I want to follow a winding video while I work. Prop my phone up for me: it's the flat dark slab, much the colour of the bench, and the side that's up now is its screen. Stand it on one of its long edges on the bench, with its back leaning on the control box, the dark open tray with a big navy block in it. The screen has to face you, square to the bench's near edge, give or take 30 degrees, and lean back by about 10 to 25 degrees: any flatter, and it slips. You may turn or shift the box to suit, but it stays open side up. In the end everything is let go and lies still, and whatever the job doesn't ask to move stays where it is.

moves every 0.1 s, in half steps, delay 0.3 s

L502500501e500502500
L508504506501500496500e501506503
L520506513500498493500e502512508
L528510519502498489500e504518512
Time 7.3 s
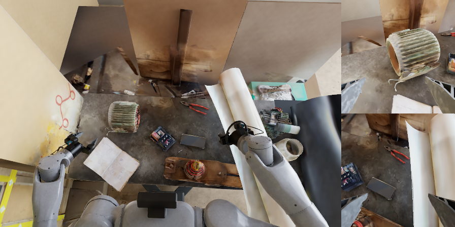C567 R565729324484582555597502525082e607675217 L393761328532558575592502460083e386719204

L542510524503498485500e505524518
L552516530501498481500e506528523
L563516535501498481500e507532529
L572516539500498478500e508534534
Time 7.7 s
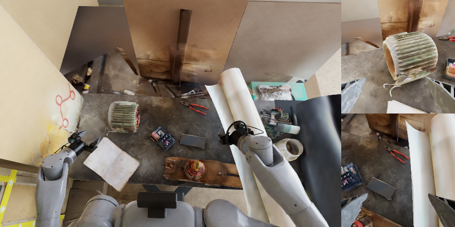C567 R565729324484582555597502525082e607675217 L398762332535555576592496461083e386722207

L587514542500500476500e509536540
L598512544498502477500e509538547
L607510545497504476500e512538554
L620508544495506475500e513536559
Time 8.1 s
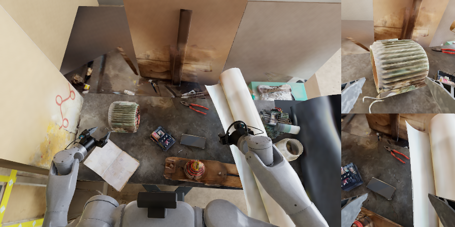C567 R565729324484582555597502525082e607675217 L410765338541550577591483462083e388727212

L627506540493510478500e514534565
L636504534493512481500e515530568
L641500530492514483500e516526573
L648500520490516486500e515520578
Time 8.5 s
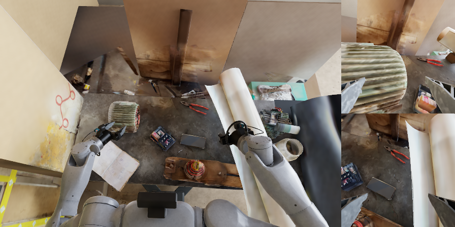C567 R565729324484582555597502525082e607675217 L433768347551545574586467461083e390734223

L646498512490518491500e516514581
L645500499488522497500e516508583
L639504490489522502500e516500583
L630506482491522506500e516494583
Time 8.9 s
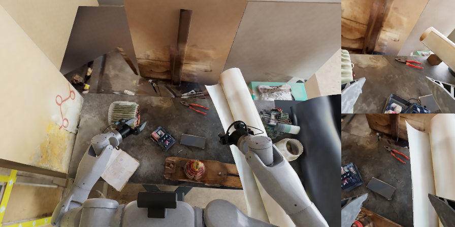C567 R565729324484582555597502525082e607675217 L465769352564544564576454455083e393739239

L618514471491524510500e516488583
L603520466490524515500e515480582
L585526463491522520500e516474581
L566532463492522526500e516470576
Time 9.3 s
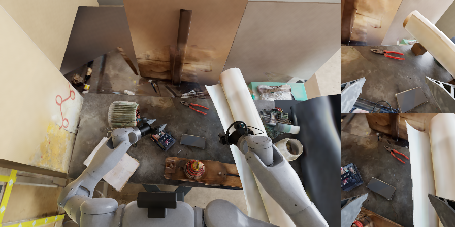C567 R565729324484582555597502525082e607675217 L491771348571551549571452448083e396738255

L549538463495522528500e515464571
L530542467499518531500e513460567
L510544471498516532500e510458560
L494544477499514533500e511456556
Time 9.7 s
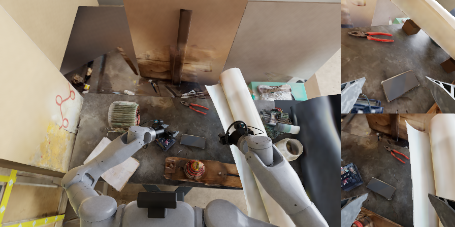C567 R565729324484582555597502525082e607675217 L504777341568564536570459441083e399733269

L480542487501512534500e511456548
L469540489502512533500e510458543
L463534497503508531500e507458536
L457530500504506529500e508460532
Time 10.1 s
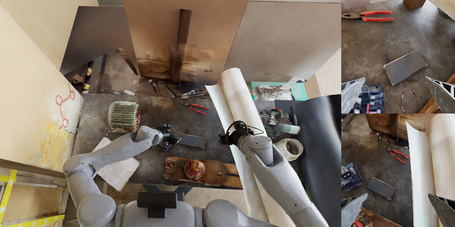C567 R565729324484582555597502525082e607675217 L505787335555579529571474435083e401725280

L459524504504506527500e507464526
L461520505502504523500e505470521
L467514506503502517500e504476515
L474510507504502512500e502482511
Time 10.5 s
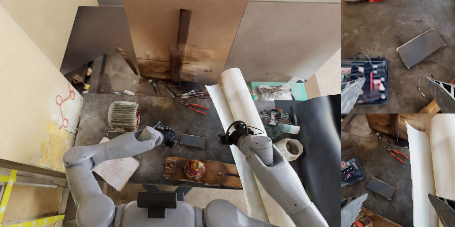C567 R565729324484582555597502525082e607675217 L497794334538588527571490431083e402717287

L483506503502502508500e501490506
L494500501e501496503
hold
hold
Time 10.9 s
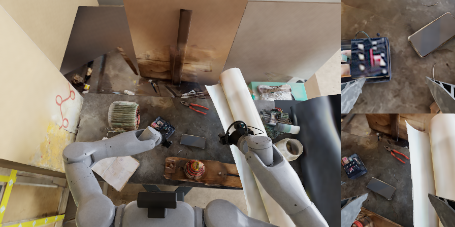C567 R565729324484582555597502525082e607675217 L490797335528592528571500429083e403713290

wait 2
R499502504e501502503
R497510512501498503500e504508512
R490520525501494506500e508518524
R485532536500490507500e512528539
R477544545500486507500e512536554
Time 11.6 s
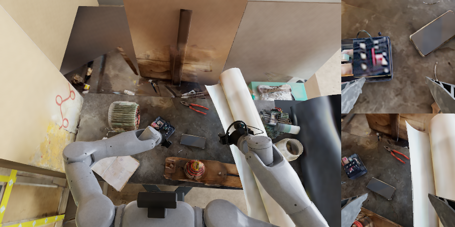C567 R565730325484582555597502526082e608676218 L490797335528592528571500429083e403713290

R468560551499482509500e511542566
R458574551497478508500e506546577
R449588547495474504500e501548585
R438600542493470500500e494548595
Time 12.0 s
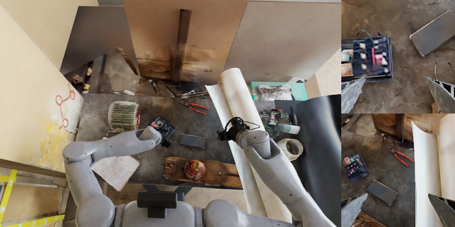C567 R563737332477581554594505533082e609681226 L490797335528592528571500429083e403713290

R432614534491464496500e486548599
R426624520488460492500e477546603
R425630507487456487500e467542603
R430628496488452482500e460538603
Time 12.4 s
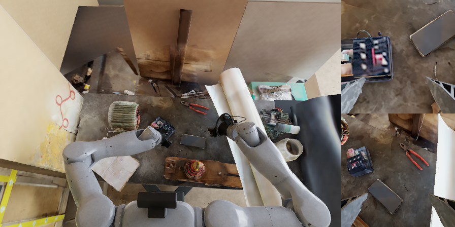C567 R552759342466583544584507553082e608691245 L490797335528592528571500429083e403713290

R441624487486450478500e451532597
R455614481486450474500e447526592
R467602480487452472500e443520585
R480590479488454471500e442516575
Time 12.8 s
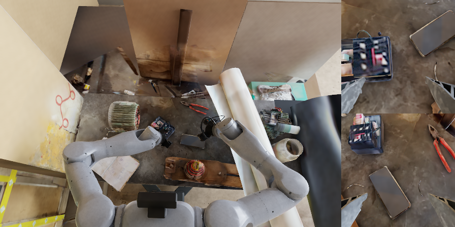C567 R541786341466591524563503578082e602699264 L490797335528592528571500429083e403713290

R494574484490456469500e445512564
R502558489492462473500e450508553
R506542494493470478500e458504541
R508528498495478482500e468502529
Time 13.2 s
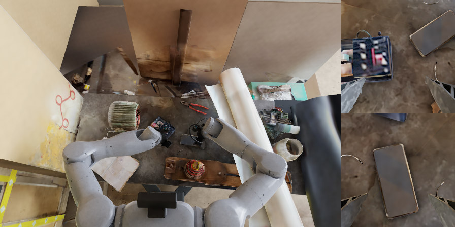C567 R538805336482598506534500594082e592702278 L490797335528592528571500429083e403713290

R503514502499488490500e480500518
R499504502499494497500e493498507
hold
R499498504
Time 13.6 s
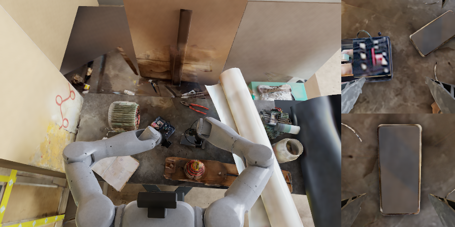C567 R540811335494600501520500598082e585703285 L490797335528592528571500429083e403713290

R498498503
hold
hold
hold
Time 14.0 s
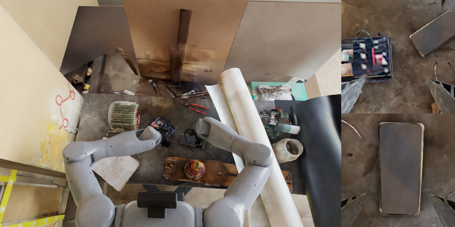C567 R540812335494600500518501598082e585703286 L490797335528592528571500429083e403713290

L501502534503494495500e506508499
L501502595512484489500e514524497
L497504609513482487500e517530497
L498504557506490492500e509518497
L498504513
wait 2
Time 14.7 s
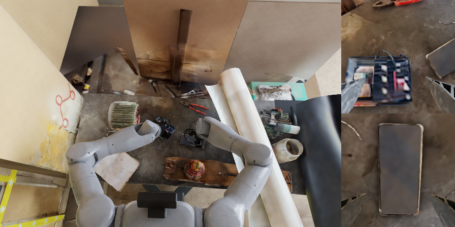C567 R540812335494600501518500598082e584703286 L490797350531588537576500436083e405716290

hold
R500504500 L501502503
R499508502500502500500 L502506504
R500510500 L502508504
R499512497 L501508503500502500500
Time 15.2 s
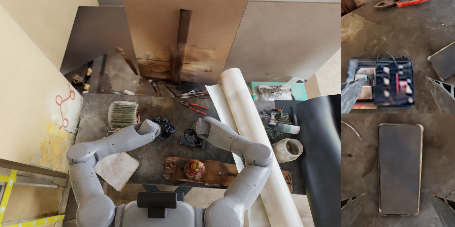C567 R540812336494600501518500598082e584703286 L490797350531588537576500436083e405717290

R499512497 L499510502
R497512498500502500500 L500512500
R498512496 L502510501
R499512497 L502512501e504490508
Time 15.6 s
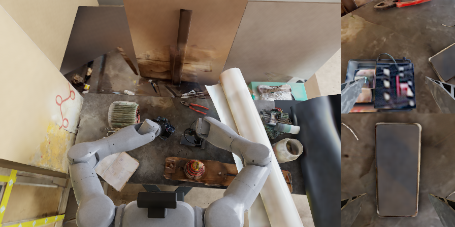C567 R540813336494600501519500598082e584704286 L491798351532587537576499435083e406717290

R499512497 L500510500500502500500e504490508
R499512497 L499508502
R499512494 L499508502
R501512496 L499510502
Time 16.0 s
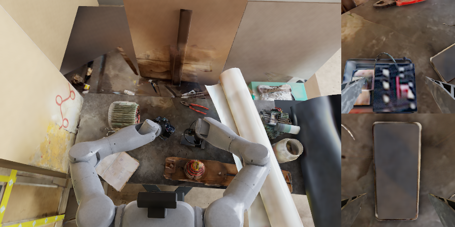C567 R540814337494600501519500598082e583705286 L491800351532587537576499435083e407717291

R498514496 L500512500
R499514497 L500512500
R499512494 L501510498
R501512496 L501510498
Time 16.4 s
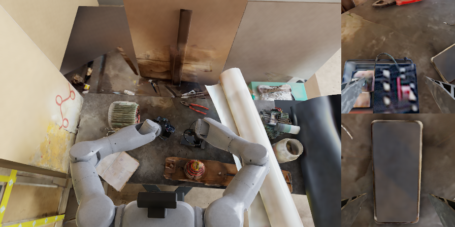C567 R540816337494600501519500598082e582706287 L491802352532587537576500435083e408717291

R498512496 L501512498
R498512496 L500512500
R498512496 L500512500
R501514496 L500512500
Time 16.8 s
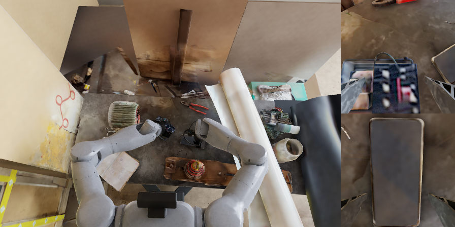C567 R539818337494600501519500598082e582707287 L491803352532587537576500435083e408717291

R501512496 L501512498
R501512496 L499512497
R499512497 L499512497
R499514494 L498512499
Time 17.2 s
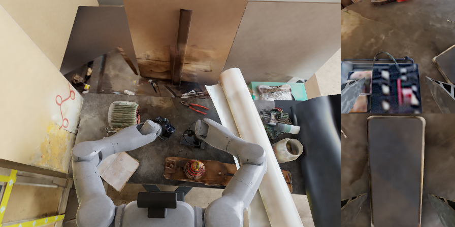C567 R539820337494600501519500598082e581708287 L491805353532587537576500435083e409718291

R499514494 L499510497
R499512494 L499510497
R501506496 L499506497
R500500500 L500500500
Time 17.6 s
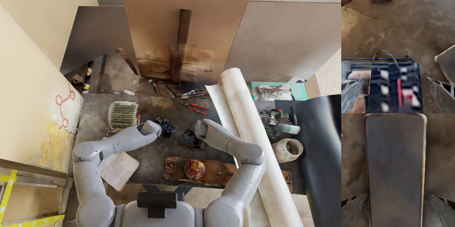C567 R539821337494600501519500598082e580709287 L491807353532587537576499435083e410719291

hold
hold
hold
hold
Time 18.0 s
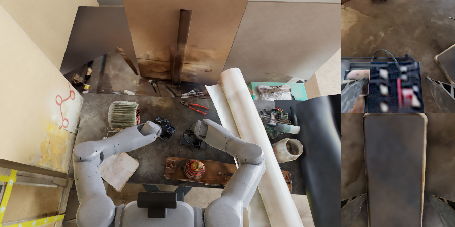C567 R539822337494600501519500598082e580709287 L491807352532587537576500434083e410719291

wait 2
R501500496500500500460 L500502500500500500460
R500498493500502500460 L500502500500500500460
R503498492500502500460 L498502499500500500460
R504500498500502500460 L498502499500500500460
R502500501501500498460 L498502499500500500460
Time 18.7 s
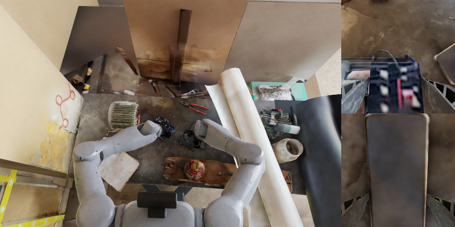C567 R539822336494600501520500598072e580709287 L492807353532587537575500434065e410719291

L500502500500500500460
hold
L498500499
hold
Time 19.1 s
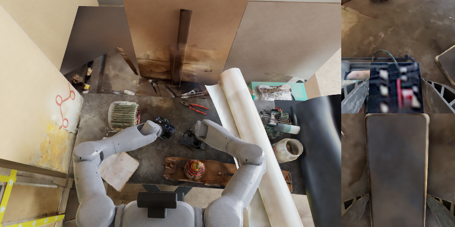C567 R539822336495600501520500598072e580709287 L492807353532587537575500434065e410719291

R499488502502498501490 L498500499
R497476501504496501490 L500496500
R502476504 L500496500
R501476506504496501490 L500494500
R501472506506492499490 L500492500
R501468506506492499490 L500488500
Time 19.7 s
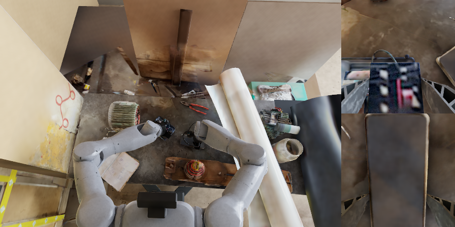C567 R538819335494600502518499598072e582708286 L492807353532587537575500434065e410719291

R500466507507492500490 L501486503
R501468506507492500490 L503486507501502498490
R499470504509490501490 L503484509503508499490
R500470507512486501490 L505482511503512499490
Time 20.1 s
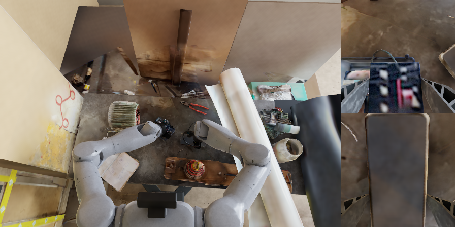C567 R538814336494600506513495599072e584705286 L491807351532588536575499434065e410718291

R497468508512484501490 L503480514503512499490
R498478506507492500490 L502482516504506498490
R497482508512486501490 L503484514504514498490
R496480507517476500490 L505484511503528499490
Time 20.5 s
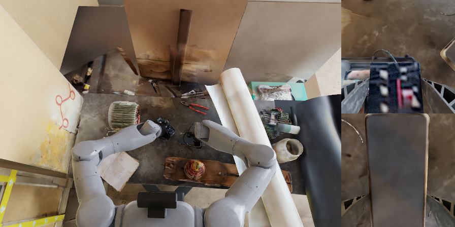C567 R537809337493599512504489599072e587701284 L492806350534588532571499429065e409717292

R494478506519474501490 L504482515504534501490
R494478508519474501490 L507480519506536499490
R494478508519474501490 L512482515504536498490
R494478508519474501490 L512486515504536498490
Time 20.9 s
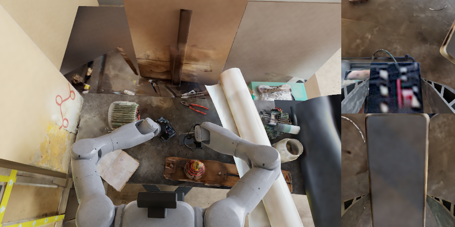C567 R535804338491597522488477597072e590698282 L492806350540588525556499417065e410713294

R496478507519474501490 L512488515506536499490
R497480505519476501490 L510488514504532501490
R498486503512484501490 L510488514503522499490
R498488503510486499490 L510488514504518498490
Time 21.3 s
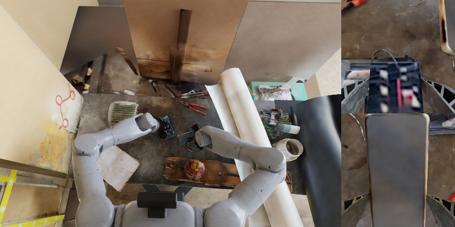C567 R534801340485593533469464588072e593696279 L493805350546588514531499405065e413708298

R496484507512484501490 L511490512504520498490
R497486505512484501490 L509490511503522499490
R501490506509492501490 L509490511503514499490
R501490503507492500490 L510490514504508498490
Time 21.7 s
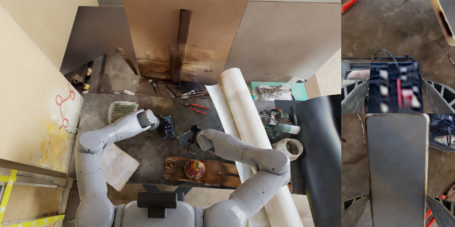C567 R533798340481591538460458581072e594694277 L494805350547588507517499402065e417706300

R498490503509488501490 L509492511502508497490
R497490505509488501490 L510492509502508497490
R499490504507490500490 L509494508501508498490
R499490504507492500490 L509494508501506498490
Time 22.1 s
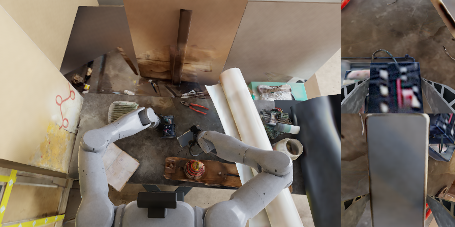C567 R532796341477587543452452573072e596693276 L494806351548588502506499400065e420706301

R499490504507492500490 L509494508
R498490503507490500490 L508496506
R498488503509488501490 L508498506502502497490
R498490503509488501490 L509498508
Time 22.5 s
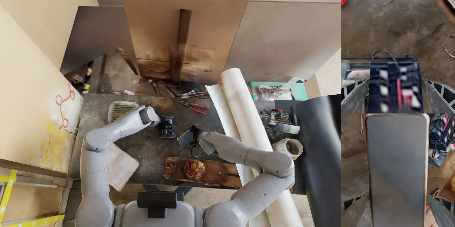C567 R531795341474586545448449568072e597693275 L494806351548588500503499400065e422706302

R499490504507490500490 L507496507
R499490504507490500490 L507498504
R498488506509490501490 L508500503
R501492503507492500490 L508502503
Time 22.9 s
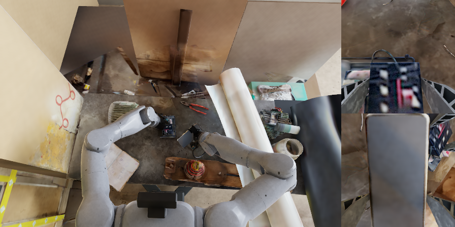C567 R530794342470583547442445560072e598692273 L494807351548588500502499400065e423707302

R502496501 L506500502
L504500501
R501496503 L504500501
R501496503 L504500501
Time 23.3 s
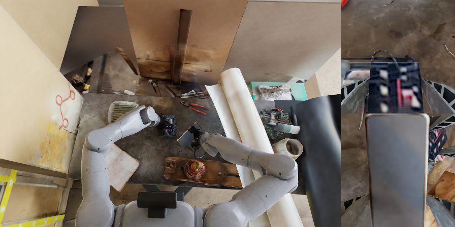C567 R530792342467581549438442554072e598691273 L495807352549587500502500400065e423707302

L504500501
hold
hold
hold
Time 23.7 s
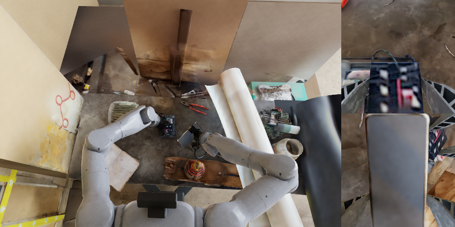C567 R530792343467581549438442553072e598691272 L495807352549587501502500400065e423707302

hold
L503500499500502500519
L503500499500502500519
L501500498500500500516
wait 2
L496500502
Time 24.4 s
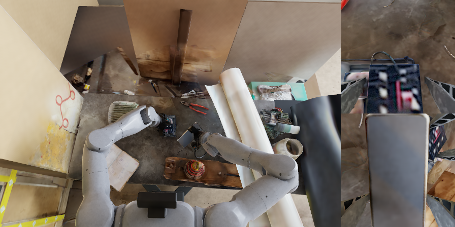C567 R530792343467581549438442553072e598691272 L496807352549587500501500400082e424707302

hold
L499492502
L499484502
L504464498498500499500
L509448497497498498500
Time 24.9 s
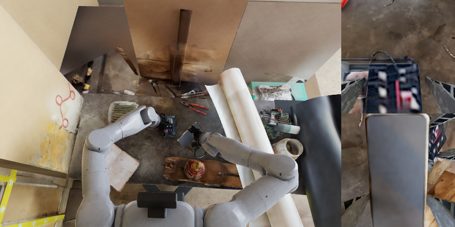C567 R530792343467581549438442553072e598691272 L496807352549587500501500400082e423707302

L520438492487492494500
L530438484478488490500
L538440480473486489500
L542440477472484488500
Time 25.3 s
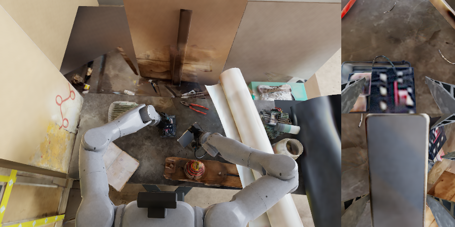C567 R530792343467581549438442553072e598691272 L496800351549587498503496400082e421704302

L536450483478486490500
L529462486484492492500
L516480491492496494500
L508492498
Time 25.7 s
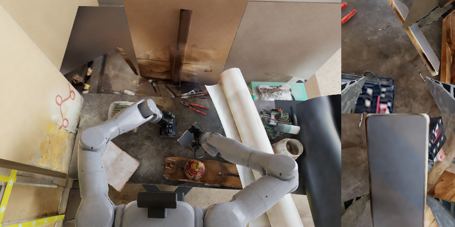C567 R530792343467581549438442553072e598691272 L503789346556582488514477404082e421702303

hold
hold
hold
L504506493491496499500e507506500
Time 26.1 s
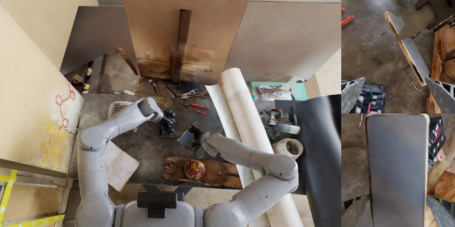C567 R530792343467581549438442553072e598691272 L506785345559579486515471405082e421702303

L517520478471486493500e522524500
L533532462447472486500e540544498
L543536457434464480500e551560493
L547528469438464478500e554562488
L543518483447468479500e549556487
L531510494467478485500e536538490
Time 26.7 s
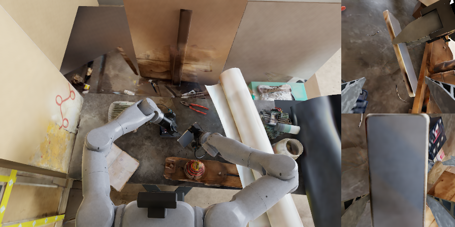C567 R530792343467581549438442553072e598691272 L511788340569568475525445420082e426707302

L511508498489492495500e515516496
L502502497
hold
hold
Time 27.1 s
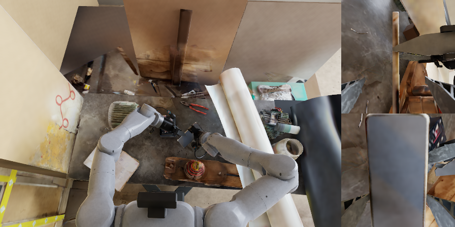C567 R530792343467581549438442553072e598691272 L518790338582549471529420447082e433716300

hold
hold
L500500500500500500460
L500500500500500500460
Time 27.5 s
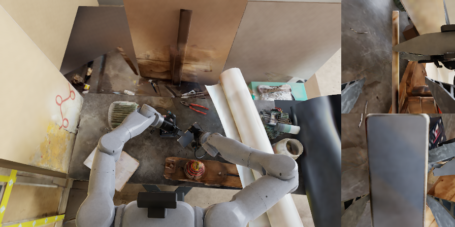C567 R530792343467581549438442553072e598691272 L518790337582549471529420447082e434716300

L500500500500500500460
L500500500500500500460
L500500500500500500464
L500500500500500500480
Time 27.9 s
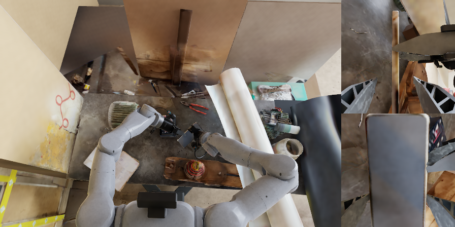C567 R530792343467581549438442553072e598691272 L518790337582549471529420447037e434716300

L500500500500500500492
L500500500500500500492
L500500500500500500492
hold
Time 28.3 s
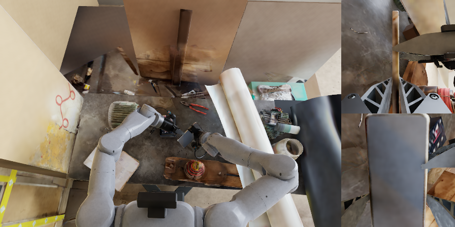C567 R530792343467581549438442553072e598691272 L518790337582549471529420447009e434716300

hold
hold
hold
R500500500500500500514
R500500500500500500511
R500500500500500500509
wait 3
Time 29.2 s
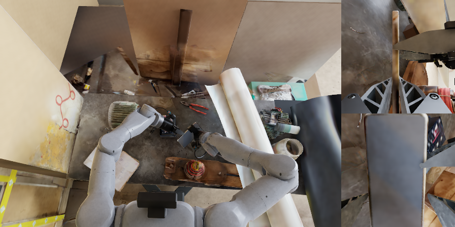C567 R530792343467580550438442553081e599691272 L518791337582549471529420447009e434716300

hold
R503496495
R506492494
R516476491
R524464490
R529444496
R532430500
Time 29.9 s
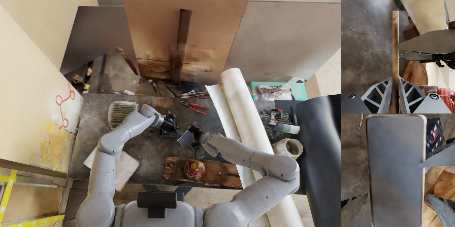C567 R531790342467580549438442553081e600690271 L518791337582549471529420447009e434716300

R528432505
R523444508
R513470506
R505488503
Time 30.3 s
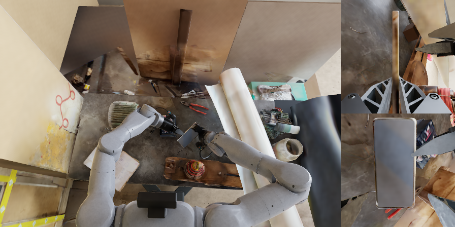C567 R536780340467581548438443554081e604687263 L518791337582549471529420447009e434716300

hold
hold
hold
hold
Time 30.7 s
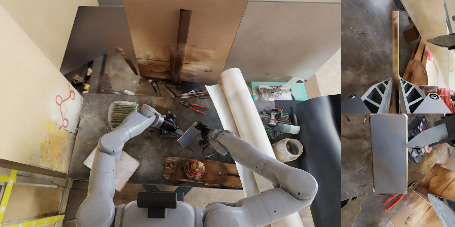C567 R538774341467580550438442553081e606685259 L518791337582549471529420447009e434716300

L494506498505504503492e501496503
L474522492519518515492e494482508
L443540488535534526492e486464514
L414548492547546534492e476448518
L387550496551554539492e472436517
L378538502549554535492e471434514
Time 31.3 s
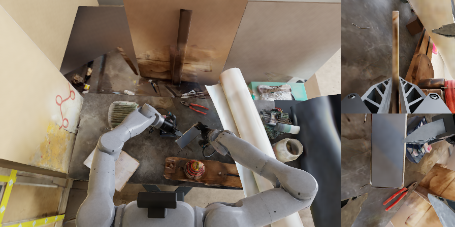C567 R538774341467580550438442553081e606685259 L515794336576558469529428437009e433714301

L379528508542550531492e472438510
L398518508531542526492e477450506
L435508507519526515492e486468503
L473500504508510506492e494486501
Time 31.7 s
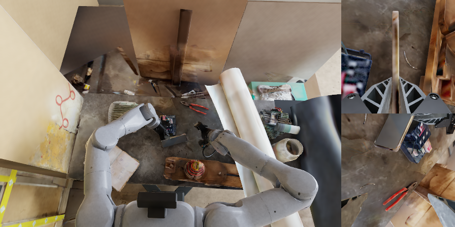C567 R538774341467580550438442553081e606685259 L493803335546584471513461409009e428703304

L491500503
L496502502
L498502503
L498502503
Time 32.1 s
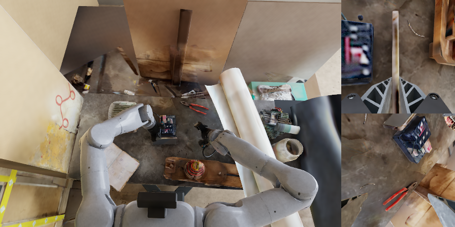C567 R538774341467580550438442553081e606685259 L482805335534591474501472404009e425697305

L496502502
L498500503
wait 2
L498502506
L498504511
L500506507
L503504502
L502504504
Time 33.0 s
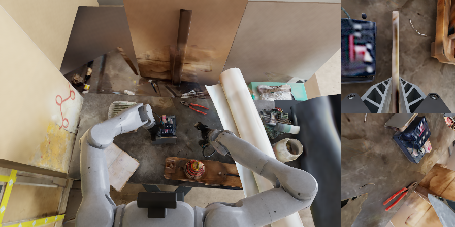C567 R538774341467580550438442553081e606685259 L481805337533591475501473404009e425697305

L503504507
L502506508
L502504504
L502504504498500499492
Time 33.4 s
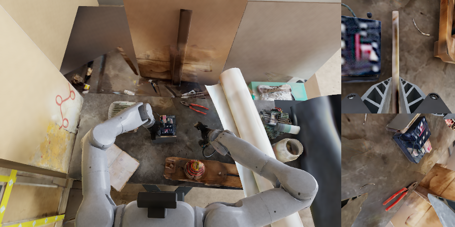C567 R538774341467580550438442553081e606685259 L481806338533591475501473404009e427698305

L503504507
L502506508
L503508502
L503510499
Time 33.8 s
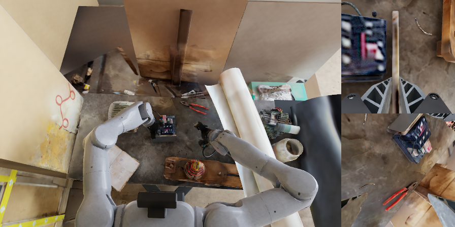C567 R538774341467580550438442553081e606685259 L481807340533591475501473404009e429700305

L504512498
L501514498
L500500500
hold
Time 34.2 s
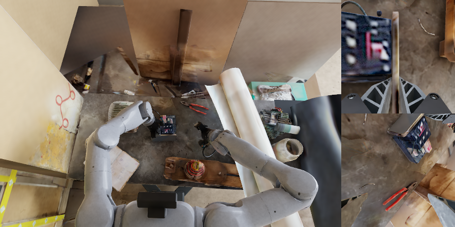C567 R538774341467580550438442553081e606685259 L481808341534591474501472404009e430701305

L500500500
hold
hold
hold
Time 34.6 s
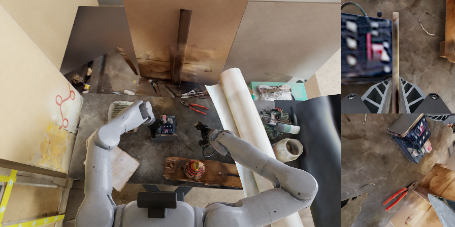C567 R538774341467580550438442553081e606685259 L481808341534591474501472404009e430701305

hold
L498500499498500499514
L499500497498500499514
L501500498500500500511
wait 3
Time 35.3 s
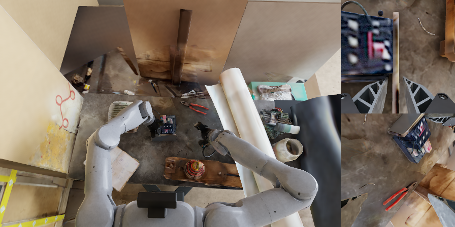C567 R538774341467580550438442553081e606685259 L481808342534590474501472404021e430701305

hold
L498490503
L496480507
L490456515
L485436519
L484428523
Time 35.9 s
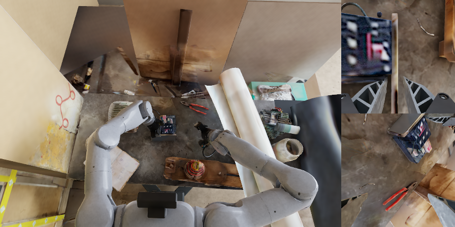C567 R538774341467580550438442553081e606685259 L481807342534591474501472404021e430700305

L487432520
L495460511
L499484504
hold
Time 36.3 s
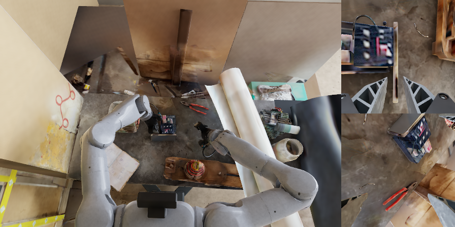C567 R538774341467580550438442553081e606685259 L478795345533591474501472404021e427694305

hold
hold
hold
hold
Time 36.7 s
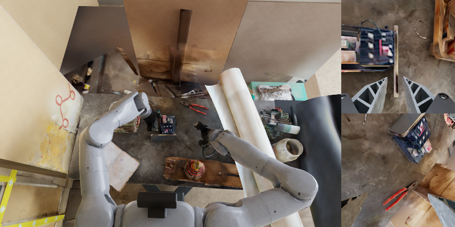C567 R538774341467580550438442553081e606685259 L477792346534591474501472404021e426691305

hold
hold
hold
hold
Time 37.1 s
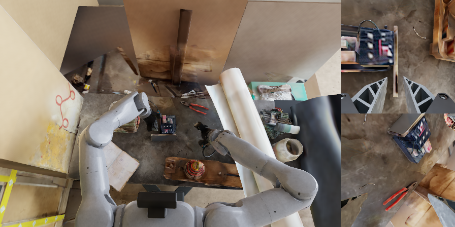C567 R538774341467580550438442553081e606685259 L477791346534591474501472404021e426691305

hold
hold
hold
hold
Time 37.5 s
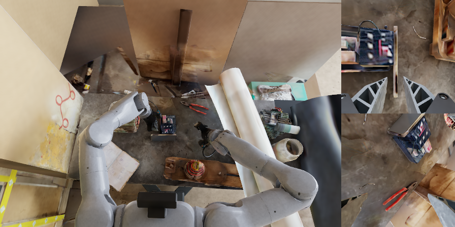C567 R538774341467580550438442553081e606685259 L477791346534590474501472404021e426691305

done
